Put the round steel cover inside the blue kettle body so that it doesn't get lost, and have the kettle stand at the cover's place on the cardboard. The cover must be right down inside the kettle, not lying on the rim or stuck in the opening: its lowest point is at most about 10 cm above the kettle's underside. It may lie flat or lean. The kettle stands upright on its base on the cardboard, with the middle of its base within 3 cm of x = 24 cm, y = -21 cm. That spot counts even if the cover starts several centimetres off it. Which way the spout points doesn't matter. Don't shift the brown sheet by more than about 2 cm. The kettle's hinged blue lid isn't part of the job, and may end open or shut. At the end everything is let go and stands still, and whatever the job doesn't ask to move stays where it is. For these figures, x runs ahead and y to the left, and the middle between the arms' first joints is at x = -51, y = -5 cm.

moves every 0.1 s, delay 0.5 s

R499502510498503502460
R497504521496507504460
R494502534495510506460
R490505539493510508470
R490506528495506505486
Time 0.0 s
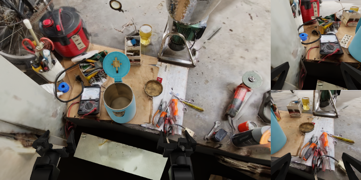C565 R538668279502534594600500498099e547681163 L419667279497534594600503502099e409681163

R491507528495506504500
R493510531492509505500e489493540
R489507532494507506500e492492540
R489505534495506504500
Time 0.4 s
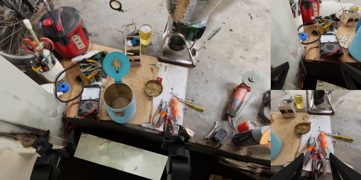C565 R539668287511540591599505486044e542682172 L419667279497534594600503502099e409681163

R493514533492509505500
R489514531493507506500
R491513531493508506500e493485537
R496519531492510506500e497482539
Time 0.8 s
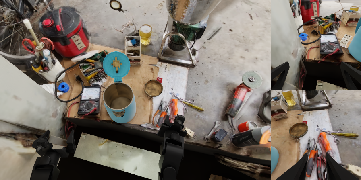C565 R538671297518549585596511474034e535680186 L419667279497534594600503502099e409681163

R491517532493506503500
R492517530493507504500
R489520528492507505500
R489519526492506505500e496476535
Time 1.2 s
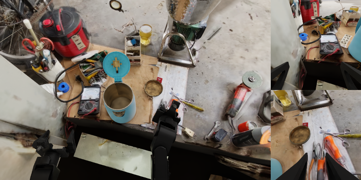C565 R536674309524557579591515461034e530676201 L419667279497534594600503502099e409681163

R492513519495504504500e503481526
R495510515496502500500
R499510513496503501500
R497508513496503502500
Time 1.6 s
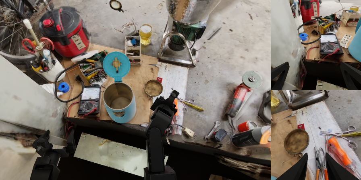C565 R535679320530565570584517449034e529669213 L419667279497534594600503502099e409681163

R497506510497503502500
R494506508498502502500e502487514
R492506507498501502500e503488513
R496502509498500498500
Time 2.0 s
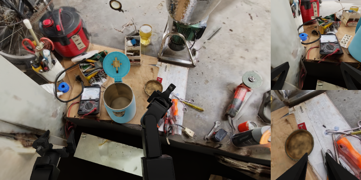C565 R533684327530571564580518442034e527662223 L419667279497534594600503502099e409681163

R501500509498502500500
R499501507
R499502504
R498503501
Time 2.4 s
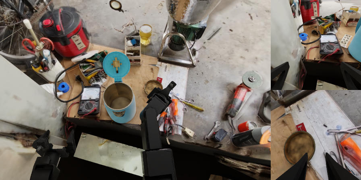C565 R532687330529574560576520438034e527658228 L419667279497534594600503502099e409681163

R498501501
R497499501
R497499501
R497499502
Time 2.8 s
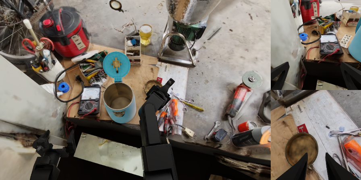C565 R532687333531575558576518437034e527654232 L419667279497534594600503502099e409681163

R499499502
hold
hold
hold
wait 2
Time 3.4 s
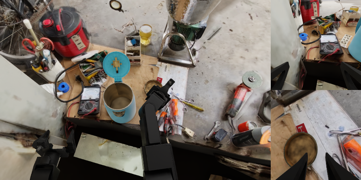C565 R532688333531575558575517437034e527654232 L419667279497534594600503502099e409681163

hold
R499511504
R499520508
R499521504
R499520502
R499517504
R500516504
R500514503498501500500
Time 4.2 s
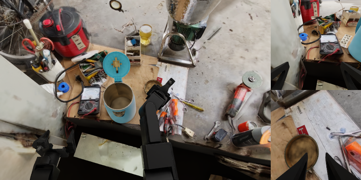C565 R533689335532574559575519437034e527653233 L419667279497534594600503502099e409681163

R501511501
R500509500
R501509501
R502510501
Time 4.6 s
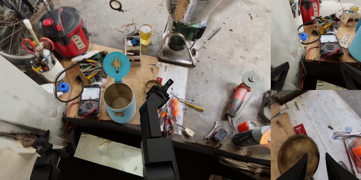C565 R533695337531575559575518437034e527649236 L419667279497534594600503502099e409681163

R503509502
R503509501
R505507499
R507505497
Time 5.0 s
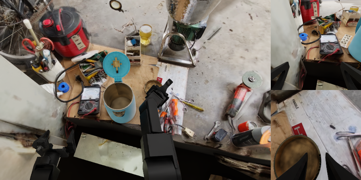C565 R533699338532575558574518436034e527645239 L419667279497534594600503502099e409681163

R506504497
R506502499
R506502499
R506502498
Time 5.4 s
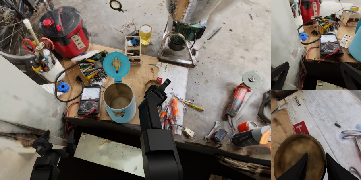C565 R531701340531575558575518436034e527641242 L419667279497534594600503502099e409681163

R505502498
R503500500
hold
R501501499
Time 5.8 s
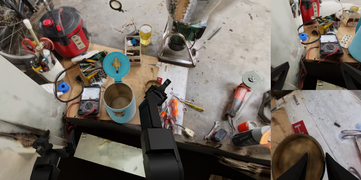C565 R532701340531576558575518436034e528640243 L419667279497534594600503502099e409681163

hold
hold
R500502499
R500502499
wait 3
R500500500500500500466
R500500500500500500466
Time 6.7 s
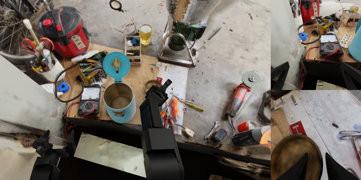C565 R533702339531576557575517436034e528640243 L419667279497534594600503502099e409681163

R500500500500500500480
R499502499500499500494
R499501499500499500494
R499501499500500500494
hold
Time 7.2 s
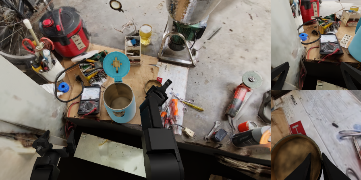C565 R533701339532575557574518436013e528640242 L419667279497534594600503502099e409681163

hold
R498499501
hold
hold
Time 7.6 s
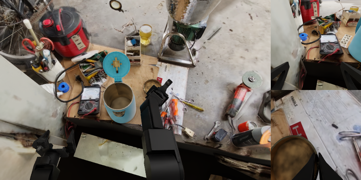C565 R533701339531575558575518436007e528641242 L419667279497534594600503502099e409681163

R502486501504498502494 L507494503500502500460
R505472503507497503494 L515488506500505500460
R510460505515497502494 L522479509502507500470
R509449509517495503494 L525476510503507499490
R512451510516497502494 L521481507502505499500
R511453506516497503494 L526479509501507498500
R505456502517494505494e516516483 L534474511501510498500
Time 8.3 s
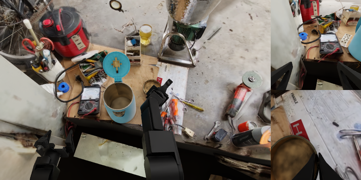C565 R533701338528577558575520437007e528644240 L420667279498535594600503501076e409681164

R504455500519494506494e517517481 L539466514503511498500
R508453500519494504494 L539466513503511498500
R504452500519494506494 L539469512502511498500
R503452499520494506494 L539469512502510498500
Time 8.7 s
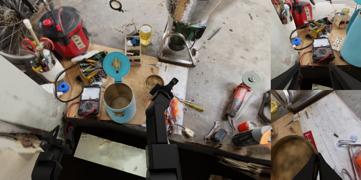C565 R535687340520567572578533447007e531656230 L427661282506535594600504493055e409681171

R507456498519495506494 L539469513502510497500
R510458497517495506494 L540471513502511497500
R507459497517495506494 L538474514501511499500
R506459496518495506494 L538475514500511499500
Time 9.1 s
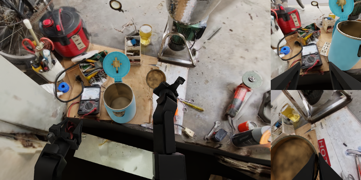C565 R534672340506550586579551465007e536661224 L440651287519534592598503479055e411679182

R501469494517495506494e512504491 L536475513499510499500
R500477492515496506494e511505491 L535477512499509499500
R499487493509496502494 L527484509499507499500
R493488492510495503494 L527486509497507501500e502484528
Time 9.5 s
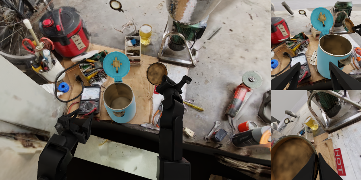C565 R533656340493527596576564487007e538664220 L454639292532532589594502466055e415676196

R490484491514495505494 L530485510495508502500e500479534
R495492492510497504494 L526483509498507503500
R494495491509496504494 L522483511496506504500
R491491490512495506494 L527489510492507505500
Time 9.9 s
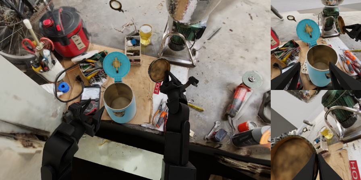C565 R533645338485505599570571507007e541666217 L466629296542532585589502455055e419671209

R494495493509496504494 L528484510495506503500e501473532
R493500493508496504494 L530481508495507503500e499467534
R490497491512495506494 L527488509492508509500
R493500494508496505494 L515491512494504507500
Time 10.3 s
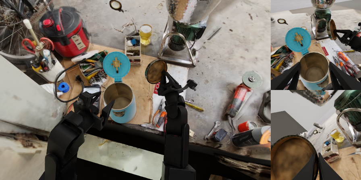C565 R528639335477487597565572525007e542667214 L475623299549537579585502447055e420664220

R494504496505496504494 L517488511495504504500
R492499494507496504494 L524494505493506504500e497468523
R492499495507497504494 L526491506494505504500e494462525
R493501497505497503494e506497503 L511490508499503506500
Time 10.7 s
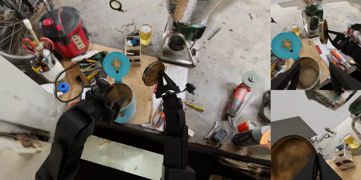C565 R524633331472467590558569543007e542668213 L486617302554547570579501439055e422654232

R494500499504497502494e507497504 L503497509496501504500
R495498499504497500494 L503503507495501503500e490478510
R498498500503498501494 L507498505497502502500e487474512
R498496500503499502494 L500495507500500505500
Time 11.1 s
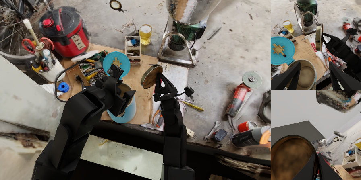C565 R521631328469455584552566554007e542668213 L494612304555556561574500433055e423643241

R498494500504499502494 L499498507498500503500
R497493500504498501494 L503501505497501502500e492480507
R496494501503498501494 L506500503497502502500e491476509
R498492502503499501494 L498498506500500504500
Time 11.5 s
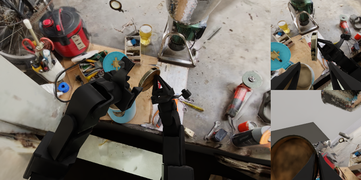C565 R518632326468449580548564560007e543668213 L499610306556561556571499430055e422633246

R499492502 L496500505
R500493503 L496504504
R500493502 L496504503e495496501
R500493503 L496504502
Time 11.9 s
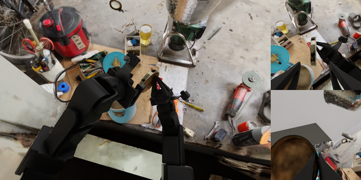C565 R517632325467445577546562564007e543668213 L501608306556563553570499428055e420626249

R500492503 L495503503
R500494502 L497500503
R501497501 L499499501
hold
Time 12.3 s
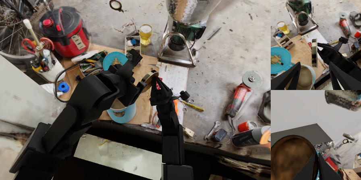C565 R517632325467444576545562564007e543668214 L502607307555564553570500428055e419622251

hold
hold
hold
hold
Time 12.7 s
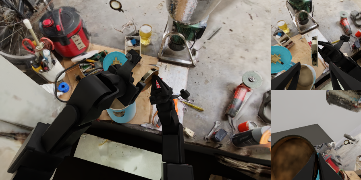C565 R517630325467444576545561565007e543667215 L501608308554565553570500429055e418622251

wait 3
L506507506500499500490
L510512511500499501490
L512516512499499501494
L512510507e503491503
L514508503e503489504
L510507503
L503508508
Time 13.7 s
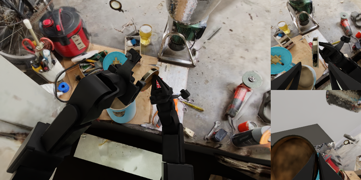C565 R517630325467444576545561565007e543667215 L501609309554564554571500429048e418621251

L505509506
L507508504
L509507503e504494502
L511507502e504493503
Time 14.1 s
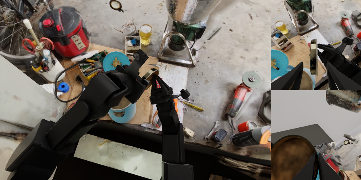C565 R517630325467444576545561565007e543667215 L505613312554564554570500429045e419619252

L508505502
L504503502
L504502500
L505501498
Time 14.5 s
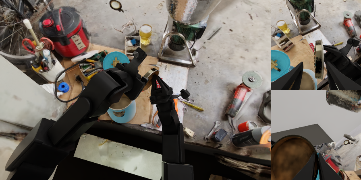C565 R517630325467444576545561565007e543667215 L505615315553564555572500430045e419618252

L505501498
L505501498
L505501498
L505501498
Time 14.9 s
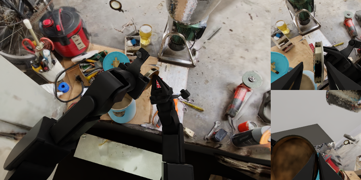C565 R517630325467444576545561565007e543667215 L506616316553565555572501430045e419616253

L505501498
L504500498
L502501499
hold
L501501500500500501460
L501501500500500501460
L501500500500500500470
L499499501500500500483
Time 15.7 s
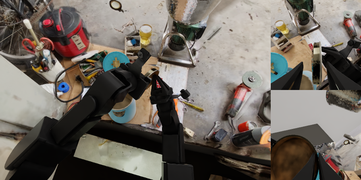C565 R517630325467444576545561565007e543667215 L507616316553565555571501430045e420616253

L498499501500500500483
L499499501500500500483
hold
hold
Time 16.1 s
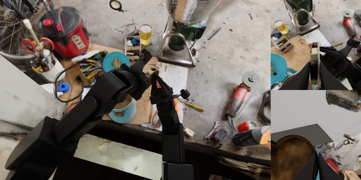C565 R517631326467444576545561565007e543667215 L508617315553565554571501429018e420616253

hold
hold
R499499499500500500524
R499500499500500500524
R499501500500500500519
R500502500
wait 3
R502506494
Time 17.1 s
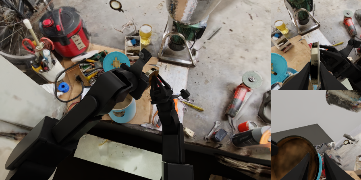C565 R517630326467444576545561565028e543667215 L508617316553565554571501429018e420616253

R505510488
R509517480499500499500
R513524473497501498500
R513519480494502493500 L493501499498500502490
R509509488491503489500 L486504498496500504490
R506497493492503487500 L478504500495499506490
R503493493493503487500 L470507501494499508490e479485501
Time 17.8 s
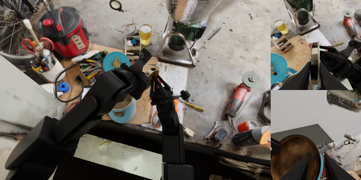C565 R517631324467443575544561566029e543668213 L508617316553565554571501429018e420616253

R503500493492503486500 L466507502493499509490e476481501
R502502493492502487500 L463508503493498511490
R501500494495501492500 L476506502495499506490
R499499494496501493500 L480508502495499505490
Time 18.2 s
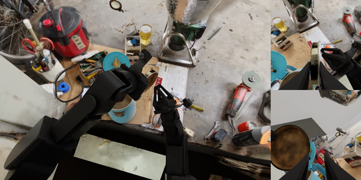C565 R520640319463457582552564557029e546672204 L506618314551570550570500429018e419615253

R498504496494501491500 L479510501494499506490e485481500
R499503495495501492500 L476508504495498506490e482476500
R500501495496501494500 L474504508498497507490
R499501495497500494500 L482505505497497504490
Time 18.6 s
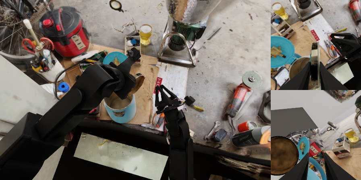C565 R522639318461474588565560546029e548673202 L495619313543579543570501428018e412609253

R499503496497500494500 L487509502497498503490
R501504497496501495500 L487508502497499503490e490481499
R500503497497501495500 L484507503497499503490e488476499
R499500496498500495500 L478503508500497507490
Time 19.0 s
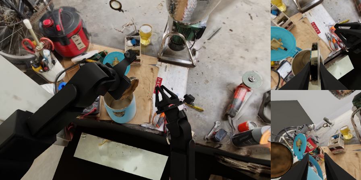C565 R522640318460485591571557540029e549673202 L490621312538585537569501428018e408603253

R499501497497500495500 L483503506498497504490
R501500497498501496500 L490507503497498502490
R499498497 L492505504e495489499
R499498498 L493504503e495489499
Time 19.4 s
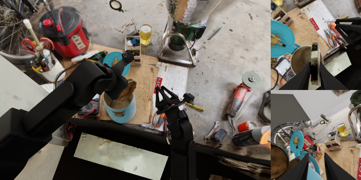C565 R522641318461493592575555537029e550673202 L488623311536588532568498427018e406600253

L489501506502498503490
L491502505
L493502504
L495503502
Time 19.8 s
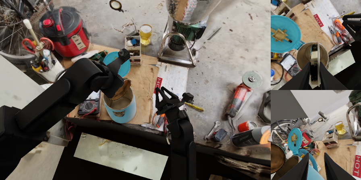C565 R522641317461498592578553534029e551672202 L484624312533589531569499428018e404595253

L497503501
L498502501
hold
R500502499
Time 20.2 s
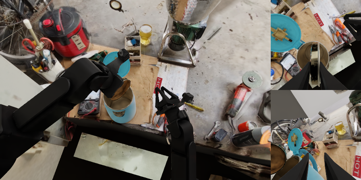C565 R522641317461498592578552534029e551672202 L483624312532590531570500428018e404593253

R500502499
hold
hold
hold
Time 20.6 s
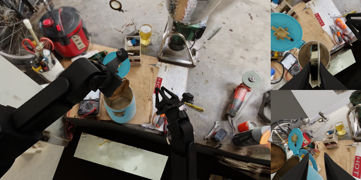C565 R522641317461498592578552534029e551672202 L482624313531590532570501429018e403593253

hold
R499501500497501495509 L500508500
R499502500493501491509 L499516500
R497497499492501490505 L498526499
R498493501492502488500 L498530499499501499490e496507499
R495489502493502488500 L499531499e498506499
R496484503494502488500 L498530499498500501490
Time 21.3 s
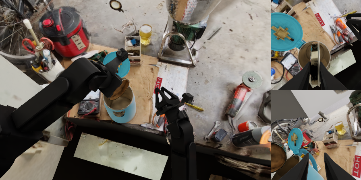C565 R522642317462500592579551533031e551672202 L482624313531589532570501429018e403593253

R495487502493501488500 L501532499497500502490
R496489503492501487500 L503534500496500503490
R496489503492501487500 L505534500496500502490
R495488504493501488500 L511532499497501502490
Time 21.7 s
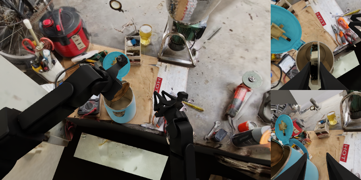C565 R522648316466522592588542522037e553671203 L482633314532589533570501429018e402596252

R496489503493502488500 L513532498497502502490
R496491504492502488500 L512532498496501502490
R496491504496500493500 L510520499497500502490
R498492505497501494500 L509517499
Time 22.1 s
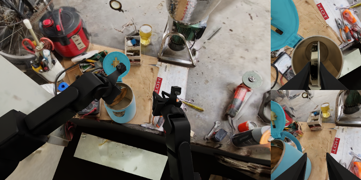C565 R521648315475542587595527514037e554668209 L479646314529591530571500430018e403600252

R500497503494502493500 L511515499499502501490
R498494505495501493500 L511519498497501501490
R499493507497501495500 L511516497
R499497506497501496500 L511511497499501501490
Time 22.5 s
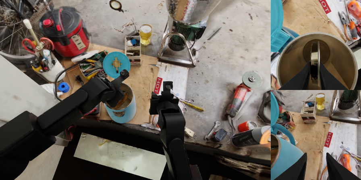C565 R520647314486556582599512509037e554663216 L480658315527593526571500429018e406605253

R500498505497501496500 L509508498
R499497505497501496500e505489511 L511508498
R500496505497501496500e505488512 L511509497498502500490
R501496506498500496500 L511509497
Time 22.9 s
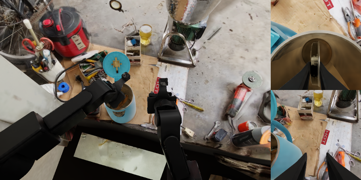C565 R519646314492562578600503507037e554660220 L481664315525594525571500430018e409607253

R501496506498501497500 L511508498
R501497505497501497500 L511508497
R500495505 L510507496
R500494505 L509504496
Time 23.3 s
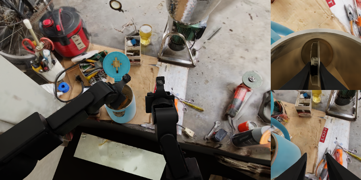C565 R519647314497567574600498506037e555658222 L480667315524594525571501430018e410608253

R500496505 L508502497
R500496505 L508502497
R501496505 L508502497
R500496503 L508502497
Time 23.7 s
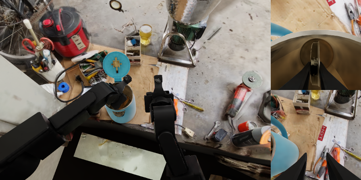C565 R519647314500569572600494506037e555656224 L481669316524594524571500429018e412609253

R499498502 L508501497
L506499498
L502499500
hold
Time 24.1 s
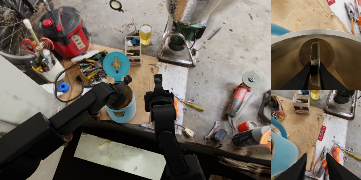C565 R519647314500570572600494506037e555656225 L481670315524594524571500429018e412609253

hold
L500499500500500501515
L501499500500500501515
L501499501500500500514
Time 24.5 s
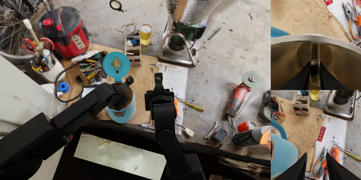C565 R520646315501570572600493505037e555655225 L483670315524594523570499429018e413610253

hold
hold
hold
hold
L500486500
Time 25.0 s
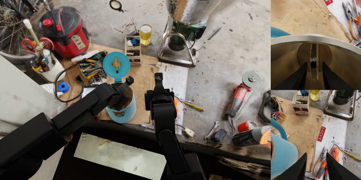C565 R520646315501569572600493505037e555655225 L483670315524594523570500429030e413610253

L500473500501500499500
L502459502503500498500
L501453501503500496500
L495461502503500497500
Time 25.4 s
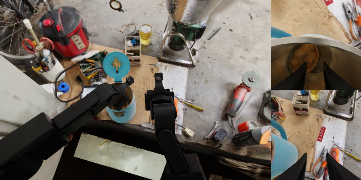C565 R520646315501569572600493505037e555655225 L483671315524594523570500429031e414609253

Re507496501 L492464502503500498500
Re508495502 L494463501502499497500
L497457501502499497500
R502500500 L495455503503499497500
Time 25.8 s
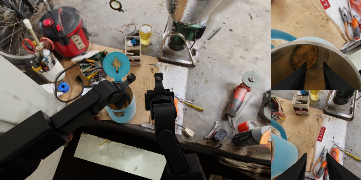C565 R520646315501569572600493505037e556655225 L485662314524594524570500429031e413606254

L494456504504499496500
L492459504503499496500
L490460505503498497500
Re508494502 L490458507503498497500
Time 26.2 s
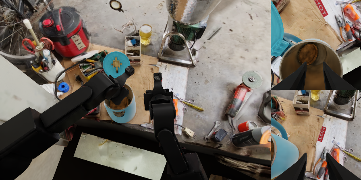C565 R519646315501570572600493506037e556654226 L485649315525593526570501429031e410600254

Re509494502 L490459507503498497500e491472497
R492498500 L485461513503497497500e492470496
R480499500 L477464519503496499500
R471500499 L475469521501495498500
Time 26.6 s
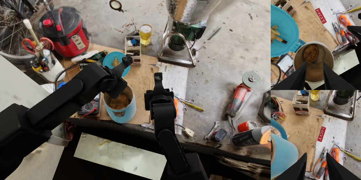C565 R519646315501570572600493505037e557654226 L484633316528591530571501430031e408593254

R464501499 L474471522500494498500
R466501500 L477470521501494498500
R468501500 L480470519501495498500
R475501500e488495509 L487477513501497498500e501478496
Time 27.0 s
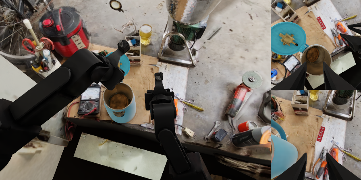C565 R519646315502569572600493504037e558652227 L483618318531589534571501430031e407584253

R480502500e492494508 L493488508500498498500e500482497
R483501500 L494495503
R484502500 L496500501
R485501499 L498501500
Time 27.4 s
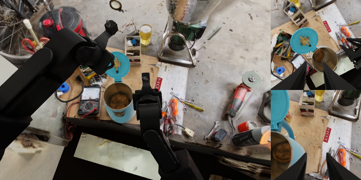C565 R508646315501569572600493505037e551652230 L476608325530588536575502434031e406577252

R488501500 L498501500
R489501500 L498501500e499491498
R488501500500500500500 L498501500e499490497
R488500500 L494497502
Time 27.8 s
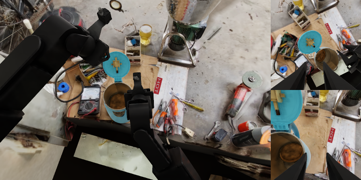C565 R501646315501569572600493505037e547651232 L474603328530588537576501435031e407572252

R489501499 L497495501
R493501500 L498497501
R496501500e502496503 L498499501
R497501500e503496503 L497500500
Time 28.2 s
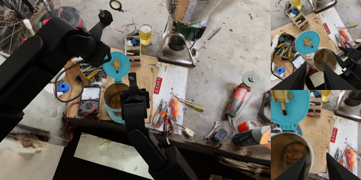C565 R498646315501569572600493505037e544651233 L475605327531588535576499435031e407571252

R498500499 L498500500
R500502499
hold
hold
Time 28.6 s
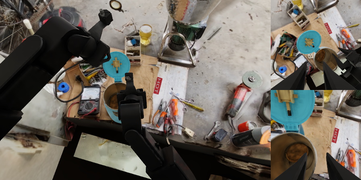C565 R495646315501569572600493505037e542651233 L474604328530588536576501435031e407570251

hold
hold
hold
hold
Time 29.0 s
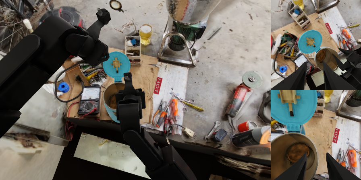C565 R494646315501569572600493505037e542650234 L473604328530588537576501436031e407570251

R501510504496501499500
R502519507493501499500
R503522508492501499500
R502519505494501500500
R500514505496501500500
R498511504
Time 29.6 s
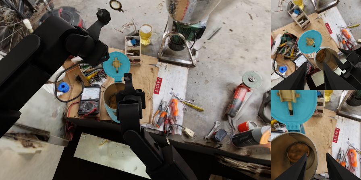C565 R494646315501570572600493505037e543650234 L473604328530588537576500435031e407569251

R496509503498500501500
R496507502e500496503
R497508502498500501500e501495504
R499506503
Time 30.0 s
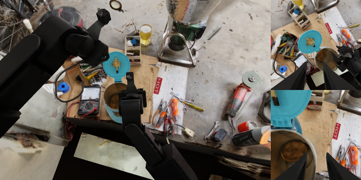C565 R496654317503576565600492504037e543649235 L473604328530588537576500435031e407569251

R503508504498500499500
R502507502
R502503502
hold
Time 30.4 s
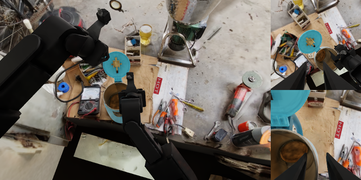C565 R495657318502577563600494505037e542649235 L473604328530588537576500435031e407569251

hold
hold
R500500500500500500463
R500499500500500500463
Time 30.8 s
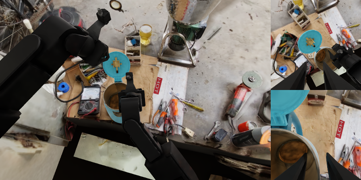C565 R495660319502579562600493505037e542648236 L473604328530588537576500435031e407569251

R500499500500500500477
R500500500500501500493
R500500500500501500493
R499500500500500501493
R501492502
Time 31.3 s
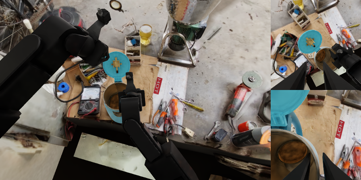C565 R495660319502579562600493505016e542648236 L473604328530588537576500435031e407569251

R503483504
R509472510
R515463516
R522466525504502501493
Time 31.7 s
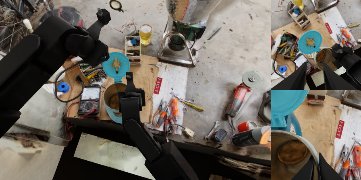C565 R495660319503579562600493505008e542648236 L473604328530588537576500435031e407569251

R526470531505503502493
R520480523504502501493e511481510
R521486522503502501493e511481509
R522485526504501500493
R517483523503501501493
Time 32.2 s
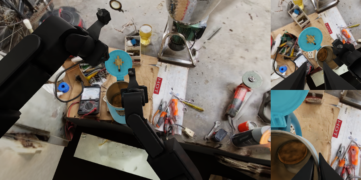C565 R499657322504581558599491506008e544644238 L473604328530588537576500435031e407569251

R520480524504502501493
R522480528504502502493
R519480523503502502493
R523480524503503501493
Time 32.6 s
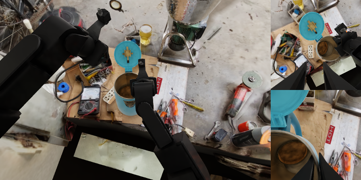C565 R508655330505581559600492503008e548638241 L473604328530588537576500435031e407569251

R523481528504502501493
R519481524504502502493
R519480524503502502493
R518481526503501502493
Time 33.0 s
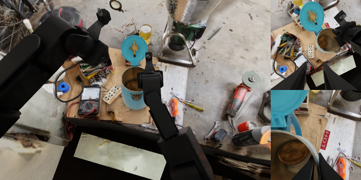C565 R515656338506581558600492502008e549633244 L473604328530588537576500435031e407569251

R518480523503502501493
R511485518504501502493
R502492515504499502493
R502495513
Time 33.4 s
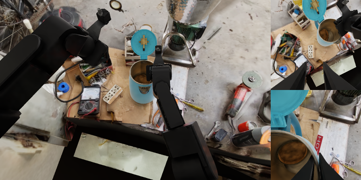C565 R524656346507581559600491500008e550627246 L473604328530588537576500435031e407569251

R499492512502500502493
R497488510503500502493
R495490507503500502493
R495492506503499502493
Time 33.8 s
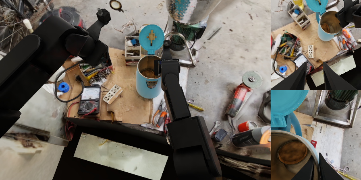C565 R533656352509580559600491497008e550621249 L473604328530588537576500435031e407569251

R495495505503499502493
R496497505
R496499504
R495498503
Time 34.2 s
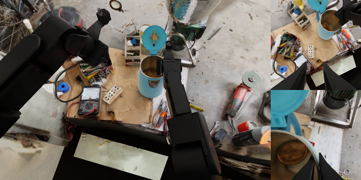C565 R536659355509580559600491496008e548618250 L473604328530588537576500435031e407569251

R493496503
R493496502
R493496502
R493496502
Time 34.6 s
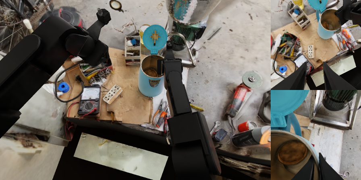C565 R536659356509579560600491497008e548618250 L473604328530588537576500435031e407569251

R493496502
R494497502
R494497501
R495498501
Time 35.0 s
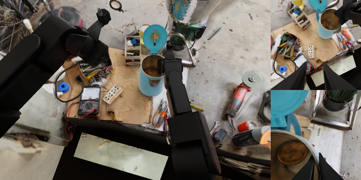C565 R536659356509579561600492497008e548617250 L473604328530588537576500435031e407569251

R495499500
R495499500
R495499500
R496499500
R498498500
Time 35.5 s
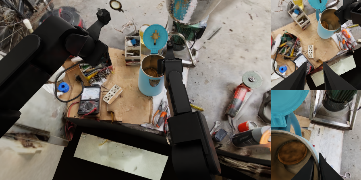C565 R536660356508579561600492496008e548617251 L473604328530588537576500435031e407569251

R501498500
R502498501
R502499501
R502501501
R502503501
R503504500
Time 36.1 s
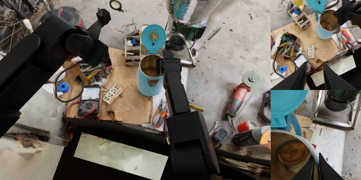C565 R535660356507579561600493497008e547618251 L473604328530588537576500435031e407569251

R503507499
R504508499
R503510499
R500500500500500500493
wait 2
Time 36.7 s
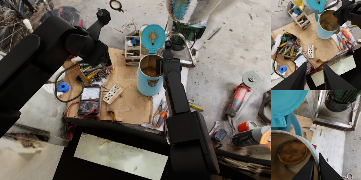C565 R534660356507579561600493498008e547618251 L473604328530588537576500435031e407569251

hold
R500500500500500500529
R500500500500500500529
R502502500500500500523
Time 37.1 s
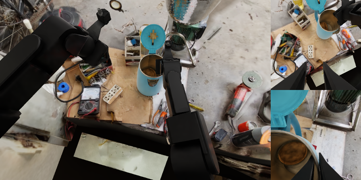C565 R534660357507578562600493498008e547618251 L473604328530588537576500435031e407569251

R504505499499501499504
R505505498
R503504499
R503503499
R502496497
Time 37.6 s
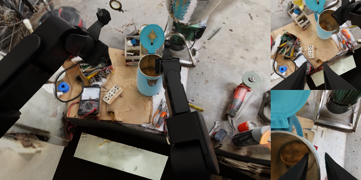C565 R533658357506578563600494498033e547618251 L473604328530588537576500435031e407569251

R502489495
R499480494
R502475492
R503475488
R502472486
R500481492
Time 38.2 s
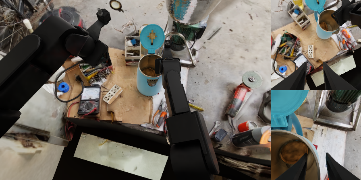C565 R533658356506579561600494498035e548618250 L473604328530588537576500435031e407569251

R501493498
R503505498
R504507498
R504507498
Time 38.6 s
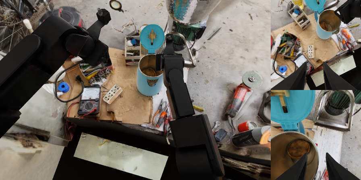C565 R533646353506579561600495497035e551619249 L473604328530588537576500435031e407569251

R504507498
R503506498
R502505498
R501502499
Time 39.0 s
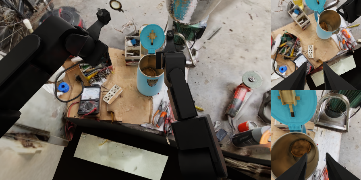C565 R532641352505578563600495498035e553619249 L473604328530588537576500435031e407569251

hold
hold
hold
hold
hold
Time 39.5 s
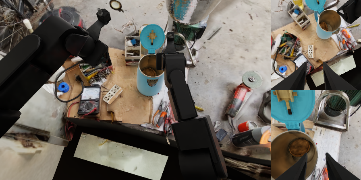C565 R533643351506578562600494498035e553620248 L473604328530588537576500435031e407569251

hold
hold
hold
hold
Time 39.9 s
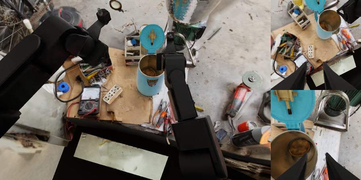C565 R533643351506578562600494498035e554620248 L473604328530588537576500435031e407569251

hold
hold
hold
hold
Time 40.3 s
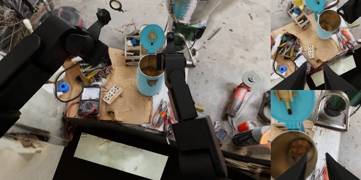C565 R533643351506578562600494498035e554620248 L473604328530588537576500435031e407569251

done
